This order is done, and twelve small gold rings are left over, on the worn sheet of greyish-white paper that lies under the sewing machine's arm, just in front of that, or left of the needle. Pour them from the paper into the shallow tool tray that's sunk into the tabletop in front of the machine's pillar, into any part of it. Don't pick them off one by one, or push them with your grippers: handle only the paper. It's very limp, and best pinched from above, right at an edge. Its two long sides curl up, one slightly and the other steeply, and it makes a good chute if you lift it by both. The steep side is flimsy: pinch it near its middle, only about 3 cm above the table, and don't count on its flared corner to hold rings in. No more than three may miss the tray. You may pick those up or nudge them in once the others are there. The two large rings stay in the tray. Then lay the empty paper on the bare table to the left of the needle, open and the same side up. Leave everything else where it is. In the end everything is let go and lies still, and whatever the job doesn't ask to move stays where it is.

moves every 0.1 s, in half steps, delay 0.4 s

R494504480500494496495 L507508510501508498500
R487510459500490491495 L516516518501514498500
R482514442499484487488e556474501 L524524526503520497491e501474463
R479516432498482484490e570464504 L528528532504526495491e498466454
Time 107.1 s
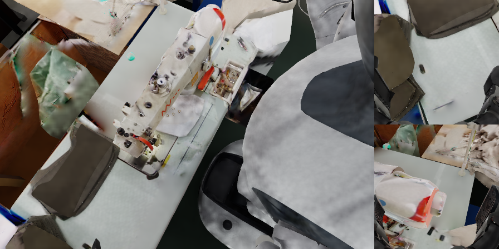C573 R533628411405528513514501599121e615648338 L425654213451561562579501562121e533639177

R483520438499484482493 L528532525501524494493
R482518437500484485489 L527528527502522495491
R479516432498482484490e542468514 L528528530504524495493e483438434
R478516429498482484493e546462520 L530534526501526494495e473420423
R481520428499480482489 L535540524499526493492
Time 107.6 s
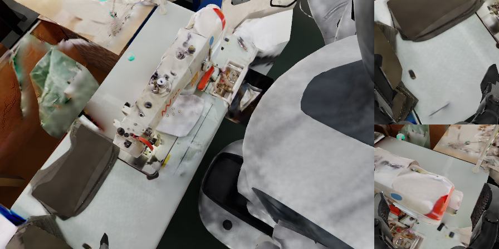C573 R529630400407537503504501600108e623644338 L430659219462560571588498548113e532634171

R479520428498480484490 L534538528499526493493
R480518430500482485494 L534536528501526494495e444428458
R482520431500482485490e523466532 L534534528501526494492e436430468
R483522429501480483490e524460541 L535540524499526493492
R485524430502480481493 L533536525501526494495
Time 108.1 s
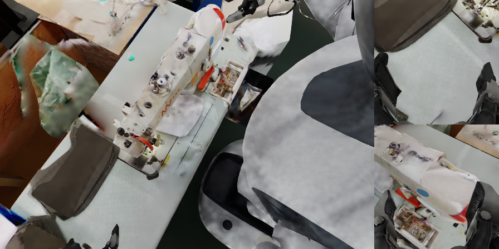C573 R524634384413549489490503599092e631637342 L436665227480557579596494529101e526621158

R484524432501482483490 L529528528502526495492e428454499
R485526430501482483491 L529526528501528494493e425454507
R484524432502482486494e497468551 L528526525500526496495
R486524433504482486491e495462557 L528522525500526496491
R491532431504480482491 L531520529500526496491e438478523
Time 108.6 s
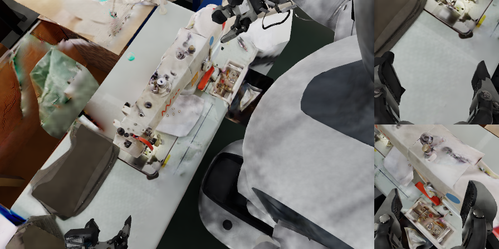C573 R520639367424560477475506597078e634631350 L444672235501555583599489506091e512608153

R492532433503480484494 L528518525500526496494
R490532437505482485491 L528514525500526496491
R490536437505484485492 L530508526499526497492
R491534440506484485495 L529506524499526497494
R491536441507486488494 L532498523497526497489
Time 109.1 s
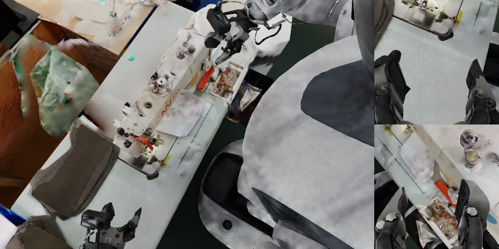C573 R517647350437570467463510592064e631624362 L453678243523554581597484483078e496601157

R486538442508490491495 L536494522495526496490
R485538443508492492500 L535488524497526497494
R481538444509494495500 L541480522496526500489
R476540444508496497500 L546474520495526507490
R477538442506498496500e445544487 L548470521495524507493
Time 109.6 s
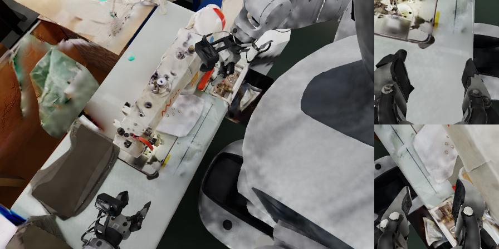C573 R514656336450579464454511588053e622620373 L462680249543553573590480462064e483596164

R474542445507502499494e448540484 L539480521499516513494
R472546449511504500494 L533488523504512521495
R475546448509504500500 L532492521506510522500
R472544449510506502500 L527498518505506524500
R469548451512508503500 L519502517507504525500
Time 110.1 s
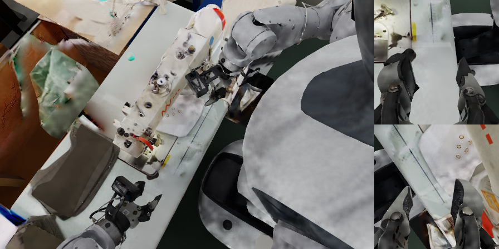C573 R509667323455584471453506588051e609630372 L473675254555558560581480445050e477589168

R472548449509508504500e458532466 L518502514507504523500
R471548450509510504500e458530466 L518504514507502523500
R473546458512508503500 L517506512507500523500
R476540459510506502500 L518506510505502518500
R481530468507506503500 L515504506503502512500
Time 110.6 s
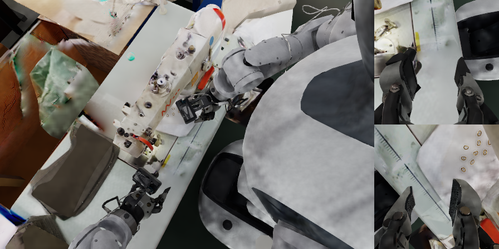C573 R502679313452586484459494591046e599641363 L479675259546566560579501439047e480587164

R485524474505504502500 L510504507503500512500
R487522479504504500500 L507504503502500510500
R488518482504504500500 L510504502503502508500
R490514487 L505504502501500507500
R492510488502502501500 L506504501500500504500
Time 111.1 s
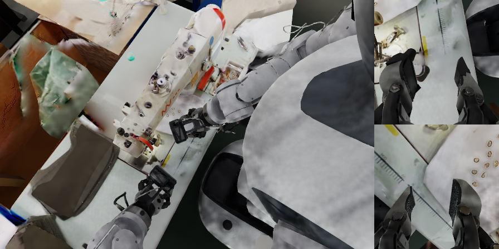C573 R496689305448585496467484593046e591647355 L482676263535569563577517439047e483586162

R492508492504502502500 L505502502502500505500
R493508490 L504502502
R494510493502502501500 L504502500501500503500
R493508495 L502502501500500504500
R496506494502502501500 L504504500
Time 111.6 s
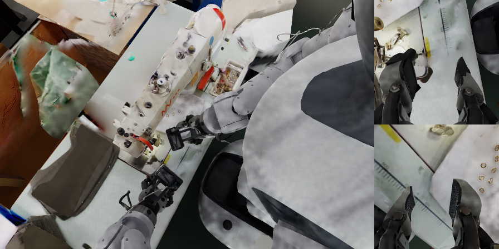C573 R494693301447585500469481593046e589650350 L483676264530570565576524439047e484585161

R497504497 L504502500
R500502496
hold
hold
hold
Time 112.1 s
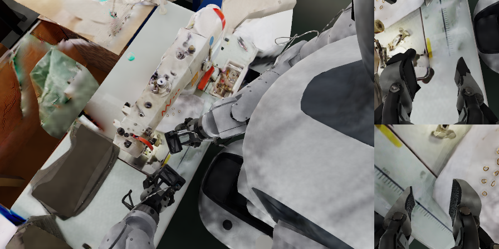C573 R493695300447585502471479593046e587650348 L484676264528570565575526439047e484585161

hold
R500514504
R499526508
R502530510
R502518505
R503516503
R501516503500498500500
R502516505
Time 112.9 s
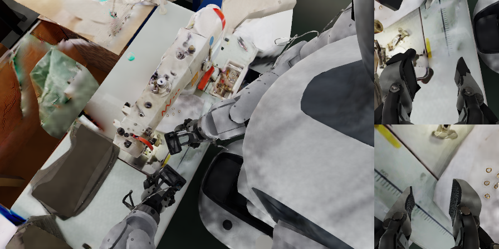C573 R492698300446584502471479593046e588650348 L484677264528570565575526439047e484585161

R502516505
R502516505
R502516505
R503512503
R502506501501498498460
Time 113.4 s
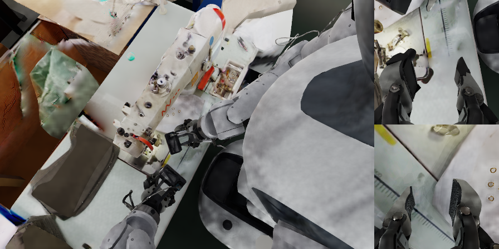C573 R492701301446584502470479593046e588650349 L484677264528571565575526439047e484585161

R502502501500498500460
R500502500500498500467
R502502501500500500486
hold
hold
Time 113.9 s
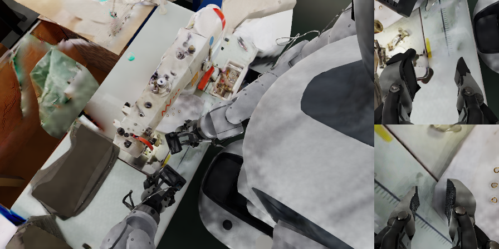C573 R492703302447584502470479593023e589650349 L484677264528571565575526439047e484585161

hold
hold
hold
hold
hold
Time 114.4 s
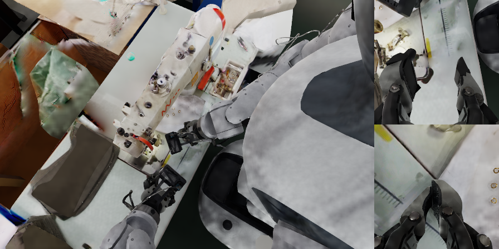C573 R492704302446584502470479593000e589650349 L484677264528571565575526439047e484585161

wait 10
R500488500500500500514
R500476500500500500510
R494478504498506505537
R489486510497512512530
R495504511497512512520
R499512508496510509500
R500514509498508505500
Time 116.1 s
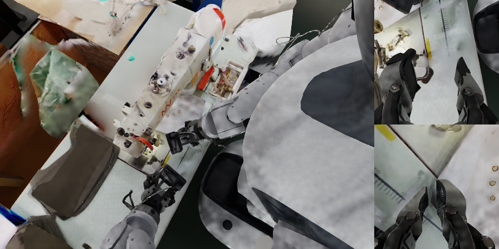C573 R492701302446584502470479593015e589650349 L484677264528571565575526439047e484585161

R501514507
R501516503
R501518503
R500514500
R501510498
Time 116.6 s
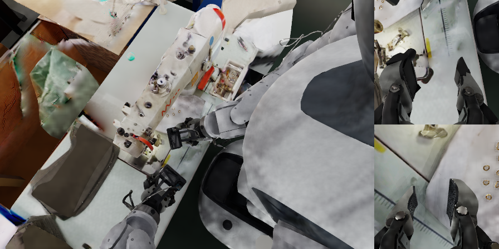C573 R491701304439579504480480596039e593650348 L484677264528571565575526439047e484585161

R501506498500500500461
R501504498500500500461
R500502500500500500474
R500502500500502500487
R502502501500502500487
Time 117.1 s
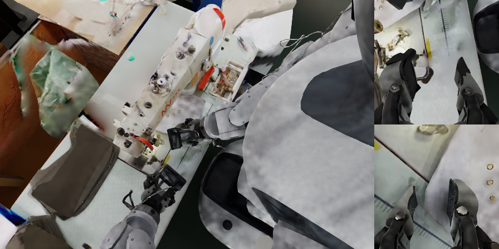C573 R491704304439579505481479596033e593650348 L484677264528571565575526439047e484585161

R502504501501500498488
hold
hold
hold
hold
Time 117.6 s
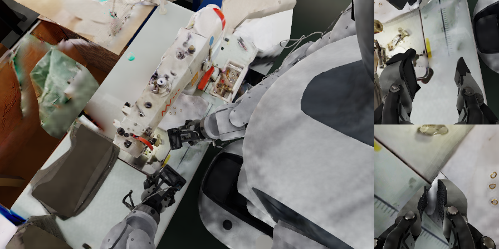C573 R491704304438579505481479596013e593650348 L484677264528571565575526439047e484585161

R513502495498494499490 L500502504502500501500
R524502491498486499490 L502502510501498503500
R544502484501476498490 L506504516
R555502478501470498490 L511504520502498501500
R561504481498464499490 L509504524502496501500
R563504486498462499490 L511504525502496501500
R561504494501462498490 L511504529502496501500
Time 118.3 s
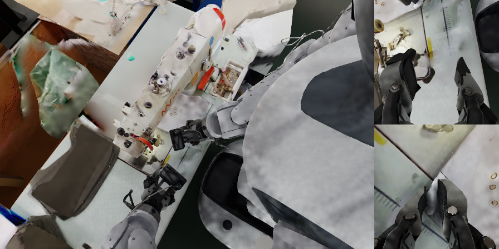C573 R493704303438579501475479594013e595649350 L484677265526571565575528440047e484586161

R559504495501462498490 L511506531502496501500
R552502501503462499490 L512506533504494502500
R550502505503462499490 L513506534504494502500
R547502507501462498490e519462537 L517506536502494501500
R544502510501462498490e516464533 L516506538502494501500
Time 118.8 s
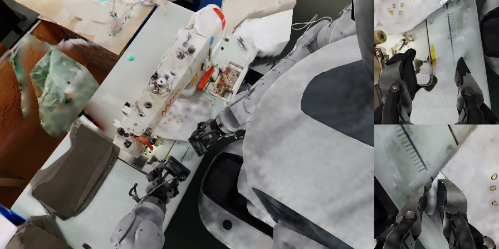C573 R506704298441578480446480582013e603642361 L485679271522571567577530443047e481588164

R538502517502464501490 L516508538504496502500
R537502520502464501490 L514508537503496503500
R533504523503462499490 L513508536501494503500
R530504526504462500490 L514506537502494501500
R526504531504464502490 L516506538504494502500
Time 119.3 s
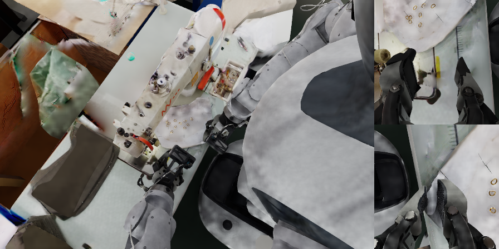C573 R517704298452578461421480558013e606633371 L488681279516570570579533449047e478593168

R525504533504464502490 L514508537504494502500
R522502536504464502492 L514510537501494503500
R517498536501464503492 L513508536501494503500
R514498537501464503492 L514506537504496502500
R512500538504464502492 L513508534504496502500
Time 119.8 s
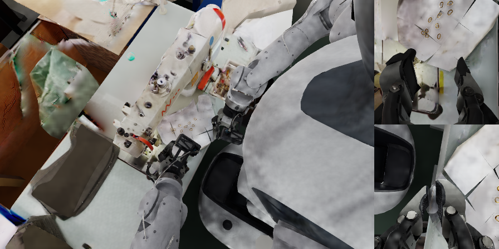C573 R526704302468579447406480528009e606625378 L490683288510569572581536454047e475599174

R501500527504478502492 L508506521
R498500525503484503492 L508504517500498500500
R500500524503480503492 L504504517501496503500
R501500527503480503492 L507502518
R498500519501486503492e476482516 L505502513
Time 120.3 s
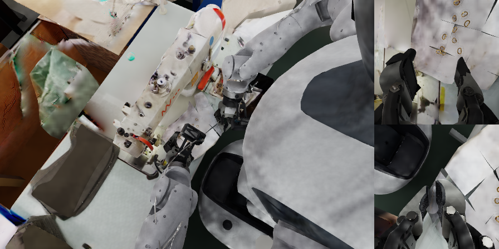C573 R532704309487578439402481497009e602621382 L493685296505568574583539459047e473606180

R499500517502488501492e476480516 L501502512500498500500
R498500519504488502492 L501502512e505516504
R499500517503488503492 L504502511502498501500
R500498515501488503492 L504502511
R499500513502490501492 L504502511
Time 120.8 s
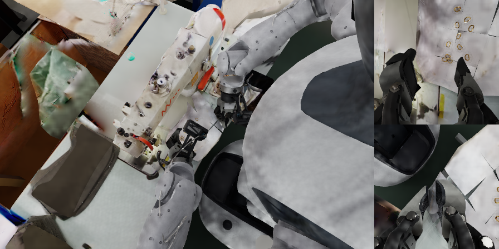C573 R534705313495578438404480482009e599618384 L494686299503567574583540461047e473609183

R496500509502494501492e483488508 L501500507
R496500505e488488508 L500500504
R496500505
R494500504
R494500504
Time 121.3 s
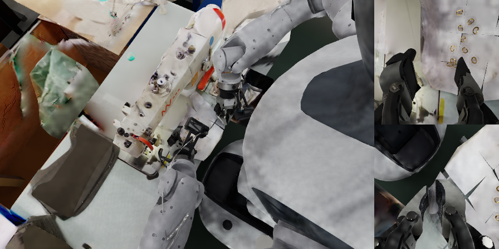C573 R535705315501578438406480474008e596617386 L495686301502567574583540462047e474611184

R497500503
R497500503
R497500503
R497500503
R497500503
R497500503
R497500503
R497500503
R497500503
R497500503
R497498503501500503509
R497496503
R497496501500500500514
R499492497
R502490495e490484509
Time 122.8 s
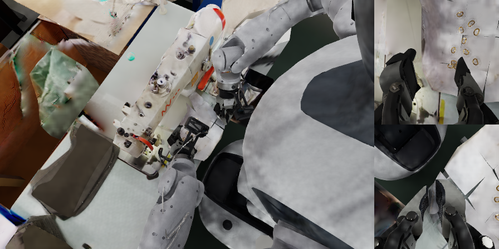C573 R535705316501579438406480473009e594615387 L495686302502567574583540462047e474611185

R504486491498500499496e489480510
R504484495498498499504
R503480493496498500505
R503478488494506499512
R502476486492514499508
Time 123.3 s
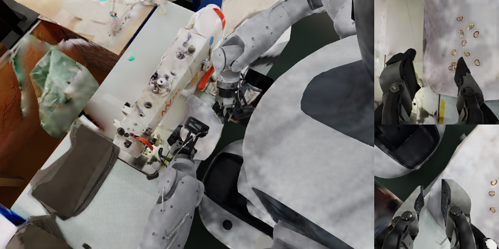C573 R534704317500580439406480473021e594614387 L495686302502567574583540462047e474611185

R500476480487522499512
R501478477486526498508e523482503
R501482472484530497508e523486503
R499486473486530498500
R503492479490518498500
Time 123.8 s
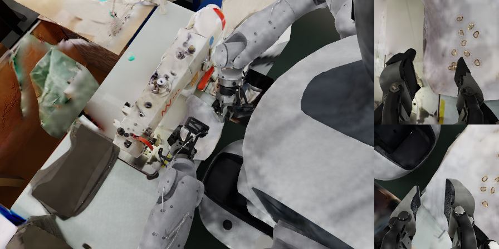C573 R532700316495578438404478481032e595611388 L495686302502567574583540462047e474611185

R505494478488514497500
R497492477487518499500
R501492477489518500500
R504492480492512499500
R504494480490512498500
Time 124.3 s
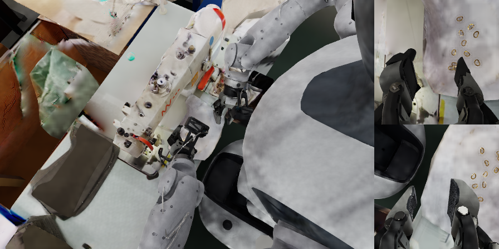C573 R531697313480572434403477505041e600609388 L495686302502567574583540462047e474611185

R501492478489514500500
R501492477490516498500
R504494480492510499500
R506494485494502499500
R507496490
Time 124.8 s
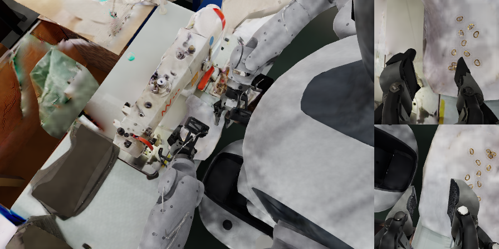C573 R529697310470568433405477520041e603609388 L495686302502567574583540462047e474611185

R506496492
R506496492
R504496491
R504496491
R503498493
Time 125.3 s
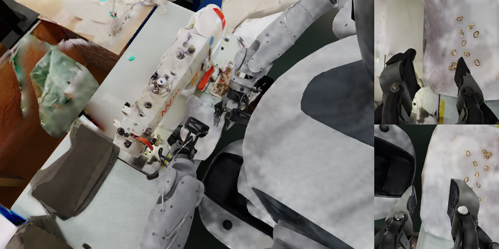C573 R529696309466566433406478526041e604609388 L495686302502567574583540462047e474611185

R502498495
hold
hold
hold
L496506509500504500500
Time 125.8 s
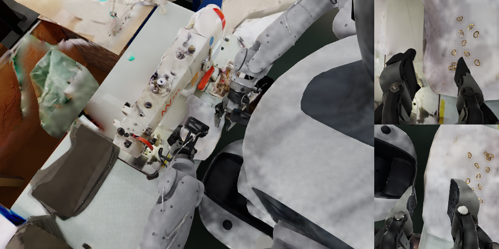C573 R529696308466565432406478526041e604609388 L495686302502567574583540462047e474611185

L493510516502512501500
L487518529504518502500
L482524536505520502500
L487532540504514502500
L492536538502508501500
L499522522
L502524516
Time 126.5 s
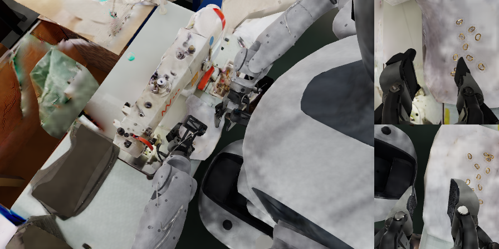C573 R529696307466565432406479526041e604609388 L494689306509565575580541455047e472612188

L504528517
L506522516
L504510506499500502460
L502502501499500502460
L503502499500502500466
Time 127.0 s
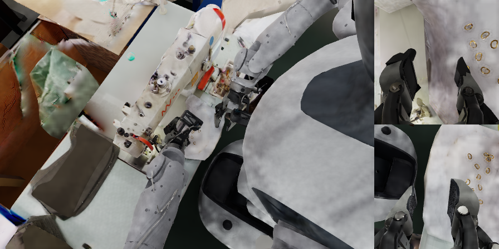C573 R529696307466565432406479526041e604609388 L493696313513564576577542452047e472616196

L503502499500502500485
L501502498500502500491
L501502498500500500491
L501502498500500500491
L501496498502500505491
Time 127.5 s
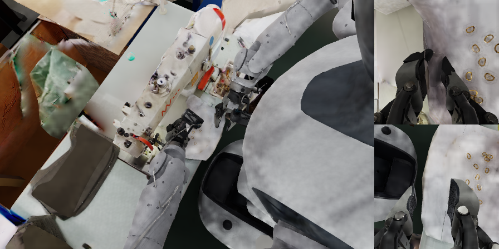C573 R529696307466565432406479526041e604609388 L493698315512564576577542452009e472618198

L503492497506500511491
L506488496512500518491
L509484495515502522491
L512486492514502523491e516512479
L510486491514500523491e519514478
L512488492512500516491
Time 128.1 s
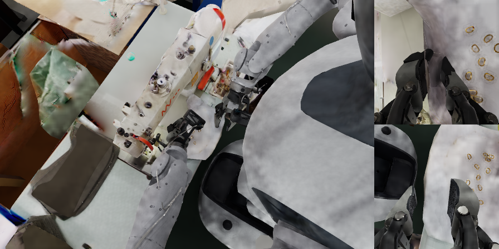C573 R529696307466565432406479526041e604609388 L493696315509562578574549453009e472618197

L509492495511500514491
L504498495506500507491
L503500497
hold
hold
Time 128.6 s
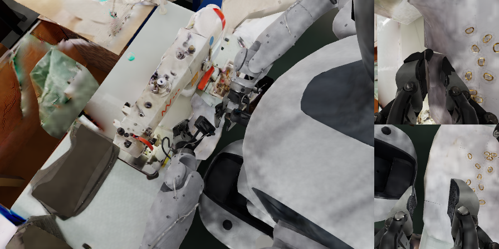C573 R529696307466565432406479526041e604609388 L496693313498553585562567460009e475620194

hold
hold
R501514492500502500500
R504530482499504497500
R508540477499506497500
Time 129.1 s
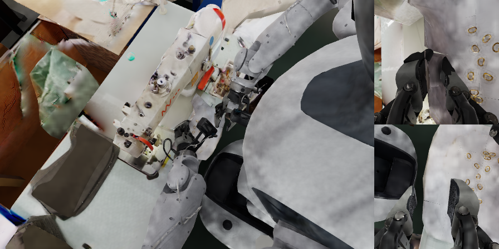C573 R529696307466565432406479526041e604610387 L496693313497552586561569460009e476621193

R508540477
R506524485501502498460
R502510496500502500460
R497502501500502500471
R501502503502500501491
R500502504502500501492
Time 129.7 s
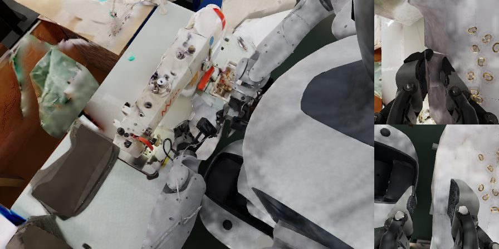C573 R531703303465565433407480530035e602614386 L496693313497552586561569460009e476620193

R500502504502500501492
hold
R498484504497502501492
R496466505493506501492
R492460508494506508492
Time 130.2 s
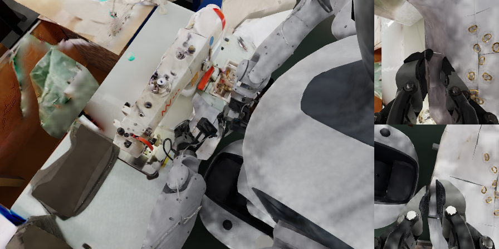C573 R530703302464565433407480530009e602614386 L496693313497552586561569460009e476620193

R489462510497506516492
R489468510502506520492
R490472509503508523492
R491478505502506520492
R496484505501504513492
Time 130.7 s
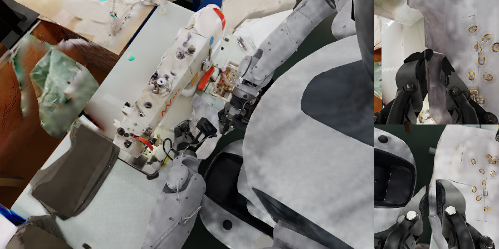C573 R529697303459561432409477534009e604611386 L496693313497552586561569460009e476620193

R497490503499502506492
hold
hold
hold
hold
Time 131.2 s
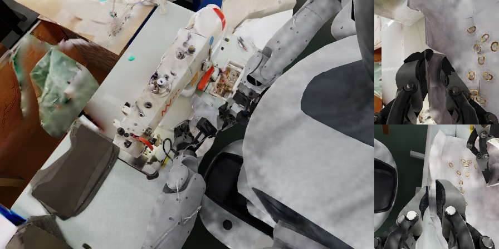C573 R527692306446555436416462538009e608608387 L496693313497552586561569460009e476620193

R508490512496504505492 L511494516497502503491
R517482527493506510492 L521486531493504506491
R530480546490510507492 L539472552490508507491
R535478555489512506492 L544468559490510507491
R526490544492508503492 L533472545496508505491
R528492545491506505492 L532476542493506506491
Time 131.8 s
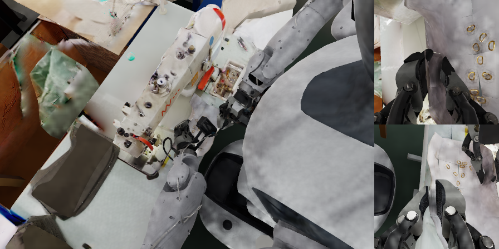C573 R527689307444551435418460540009e610606387 L497693314497554584560569458009e475621195

R530484552485508509492 L537480551487506510491
R528494547492508503492 L536474548493506506491e508518547
R525500544492504503492 L530480541493504506491e511518544
R522494540488502508492 L526490535490502509491
R522504545490504507492 L533484540490502507492
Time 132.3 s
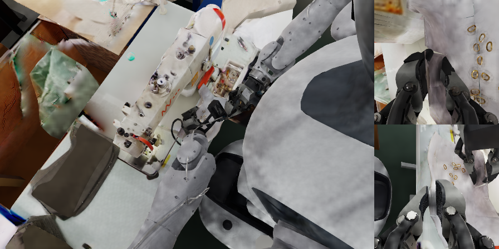C573 R534683317436539434424459550009e616598387 L504688325497562578553568448009e474623206

R517502531491502505492 L519488530493502506491
R515504526494502504492 L517490527494502504492
R511502520494502504492 L513494521494500504492
R510504517495500502492 L513492521497500503492
R507504514495500502492 L511496514497502503491
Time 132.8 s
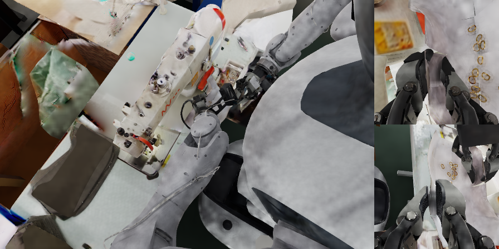C573 R539681327432528433428460556009e618595387 L511685335494568573547566441009e476626219

R505502513 L510496513
R506502511497500501492 L508496512497500503492
R506502511497500503492 L508496512
R506504511 L510494513497502503491
R504502506497502501492 L508498508
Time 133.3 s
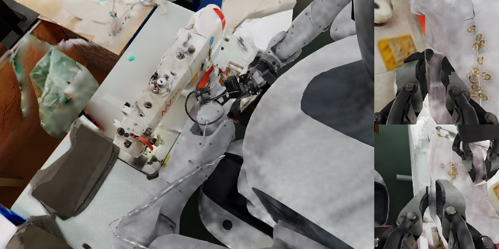C573 R542681332430523432429460559009e618595387 L513684339493571570544565438009e477627226

R500502504 L504498506e507506503
hold
hold
hold
hold
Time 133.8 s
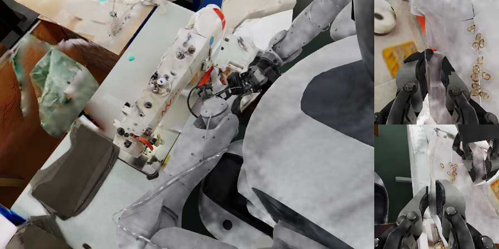C573 R543681334430520432430460560008e617596386 L515683341491573568543564437009e478627230

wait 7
R506498501497500503492 L508494501497500503492
R513496501491502505492 L515490505491502505492
R515498505490502507492 L519486506491504505492
R514498504490502507492 L511486509492502508492
R509498504491502505492 L508488508492500508492
R509498504493500506492 L507488510493500506492
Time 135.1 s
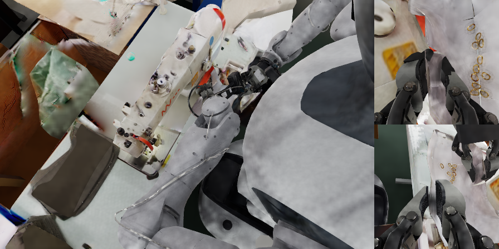C573 R544681334429517432431461561008e617597386 L516683341490574566542563435009e479628231

R506498507493500506492 L505490509493500506492
R506500507493500506492 L505490509493500506492
R506500507493500506492 L505490509491500505491
R506500507493500506492 L503490508491500505492
R506498507493500506492 L502490510493500506492
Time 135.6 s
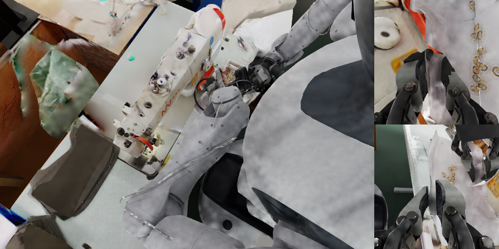C573 R546680335428508431434462565008e616600386 L519680343487578561537561430009e481627238

R506500507493500506492 L505492509492500508492
R506500507493500506492 L505492509492500508492
R506500507493500506492 L507492510493500506492
R505500504494500504492 L503494508494498504491
R505500504494500504492 L503494508494500504491
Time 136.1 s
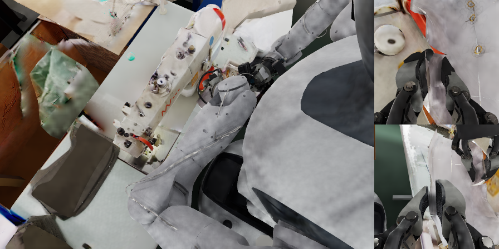C573 R548679337427499431436463568008e615604386 L520679345483582555534557425009e484626244

R504500506493500506492 L503492508493500506491
R504502506494500504492 L503492508495500507492
L502496505e497484516
Le492486509
hold
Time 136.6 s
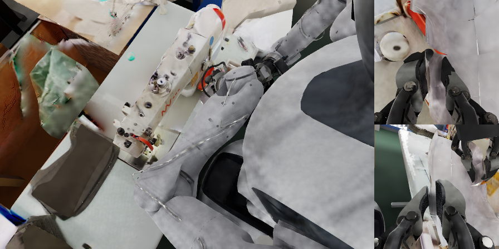C573 R549679339428492431438464570008e613607385 L522677346479584550532554422009e486625250

hold
hold
hold
hold
hold
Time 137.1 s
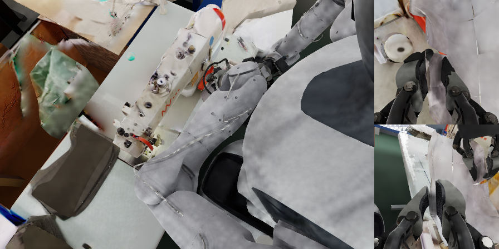C573 R549679339428489432438465571008e613609385 L522677347477584549530553421009e486623253

R493500486506500496492 L491502485505500493491
R486502472515498491492 L483506473512500488491
R476500455523498488492 L465516456520498485491
R469500445527498483492 L465522445526498481491
R467500440528498482492 L461528435526498481491
R467502440530498482492 L462530433524500480492
R479496463517498490492 L474522456515500487492
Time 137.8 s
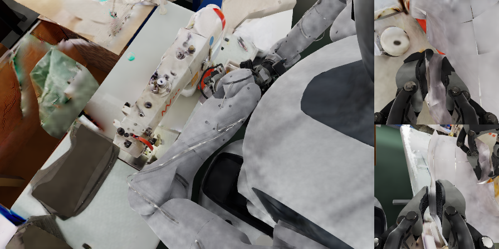C573 R547680335428498431436463567008e614606385 L520677344483582554534557425009e482623246

R477496464513496490492 L472522455511496490492
R470512454522496485492 L471518450519496486492
R467502451519496491492 L466526444515496487492
R466500448514494493492 L466524444511496490492
R462506446513492490492 L462520442513494490492e513492414
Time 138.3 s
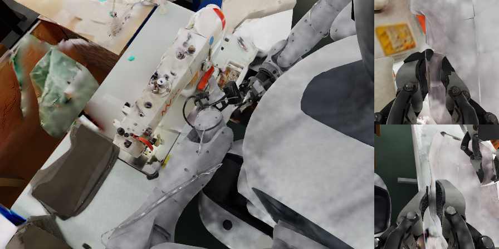C573 R541683322431525432429460558008e617598386 L512681332494571570544565438009e474624219

R458504440513490490492 L457524433513492490492e519490412
R471498461508494497492 L472518455508494492492
R470498459505494498492 L471516457504494495492
R466510452508492491492 L465510450506494496492
R459502439506488492492e470558489 L454518434506492496492
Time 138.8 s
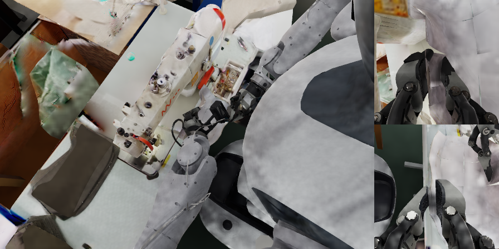C573 R534687310439544434421461548008e614601387 L503685320499560580553568450009e474622200

R470496459502492496492e485540489 L472512455503496497492
R476504455501496494492 L472514453501496498492
R474516445504494486492 L469510447503496497492
R465514430501492487492 L458516431503496497492
R471504457501494494492 L472512453e516486463
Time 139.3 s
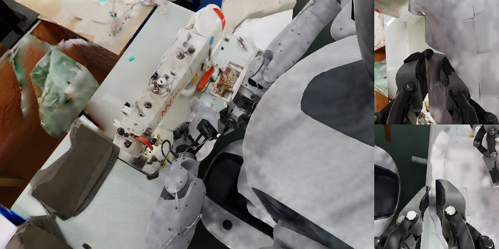C573 R526689300447553434415464539008e607611386 L495688308497554584559569458009e477617186

R475508456499496493528 L474512456e517486466
R471520450501496487528 L471506450
R466520433500494485523 L461510435
R474508456499496493506 L473506458
R471508457500498500519e475540467 L472508459
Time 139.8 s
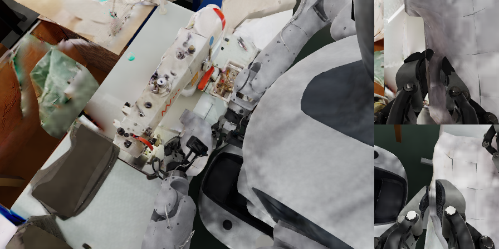C573 R521692287456559432410472534011e599622382 L488690296497552586561569461009e479612177

R467518451503500499518e471546457 L469506451499500497492
R464518432501500498512 L456510437497500497492
R476510455 L469506460
R492490479 L463506464495500496492
R502478495 L457506457493504490492
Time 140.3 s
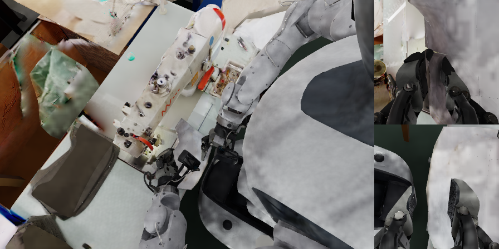C573 R515697276463563432407479532047e589632375 L481691285497551586561568461009e481607171

R502468496 L437508444492502492492
R504470517 L435506448491502492492
R506472535503504499500 L437508449490502489492
R509476545 L436506452490502487492e501498498
R505484528 L455506467492502492492e503504499
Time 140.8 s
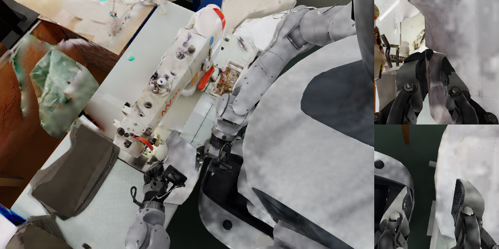C573 R512697268464564432407480531053e585637370 L472693274503554584565563457009e482602167

R505486533501502498508 L457506468494502493492
R508480541502504496508 L457510459490504487492
R507478553503504497505 L438510453488502488492
R504486535e525482513 L455504474494502493492
R504488537501502498505e526482511 L457506473494502493492
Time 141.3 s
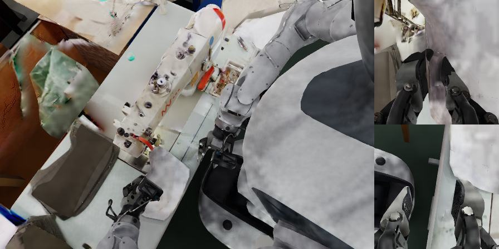C573 R514691275463565433407481533055e589633374 L459695263511560579569553451009e482600167

R510484542499504497505 L454510460490504487492
R512482553503504497500 L438510451488504488492
R509488534 L458506471492502494492
R507486540503504499500 L460508472492502492492
R511480550502504496500 L457512459489504486492
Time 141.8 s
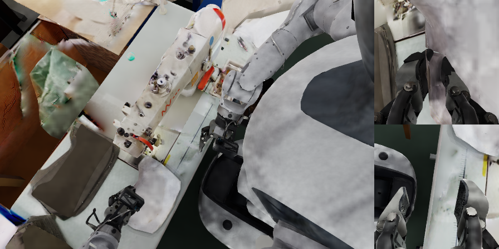C573 R516687284464566434408484535063e594627379 L449697254520564574573541445009e479601171

R509482554 L449510458489502491492
R509480559503504497508 L457512464490502493492
R512478567502506495508 L469514467490502493492
R507484553503504497505 L478514475491500496492
R508484556504504500505 L489512480494500499540
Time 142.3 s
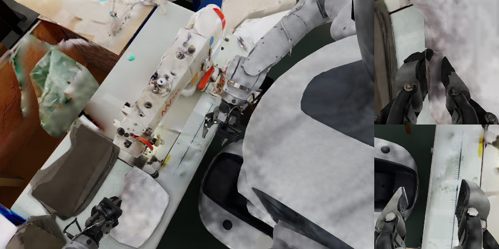C573 R519683294464568436408487537065e600619383 L438698245529566569574529440009e474605179

R513476560502504496500 L498510484496500500540
R510484552503504497500 L502504490497500501531
R507482553505504498505 L503496497498500499512
R513478560503504497500 L501492498
R507482553503506499500 L498492499
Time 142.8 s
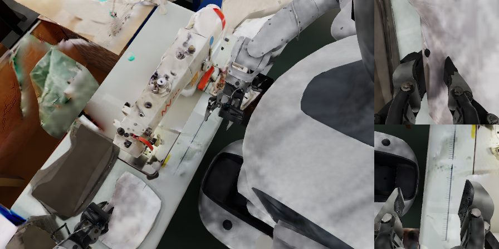C573 R522678307465570438409490540075e607608387 L432699240533568566575524438026e471607186

R509484554503506497500 L499482497
R512480558502504495500 L499472497
R506484555503504497500 L496474498
R507472540 L496464498
R510458528 L498452499
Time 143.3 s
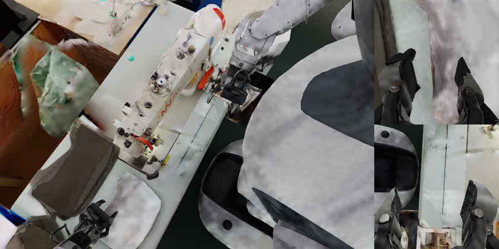C573 R525674320465572440410492543080e613597388 L432698240533568565575523438047e471606185

R508448526 L496442498
R508448527 L497442501
R505468518 L498464499
R500490509 L498488499
L501500498
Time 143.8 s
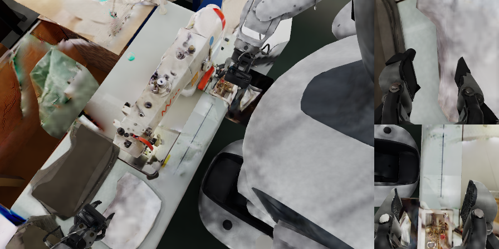C573 R528667329466573441411494544080e618588387 L432689240533569565575523438047e472600179

hold
hold
hold
hold
hold
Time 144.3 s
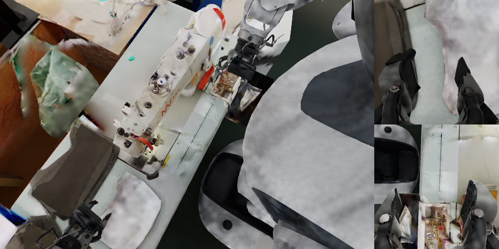C573 R529662332465573441411493544080e621583386 L432683240533568565575523438047e473597176

hold
hold
hold
hold
hold
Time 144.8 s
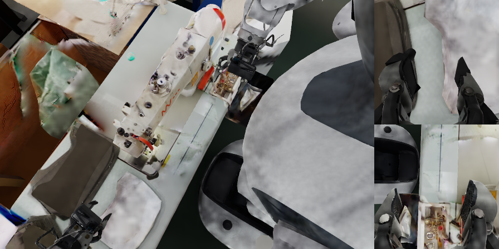C573 R529662332465573441411493544080e621583386 L432683240533569565575523438047e473597176

hold
hold
hold
hold
hold
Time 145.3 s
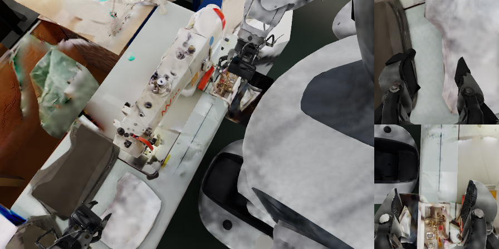C573 R529662332465573441411493544080e621583386 L432683240533569565575523438047e473597176

done
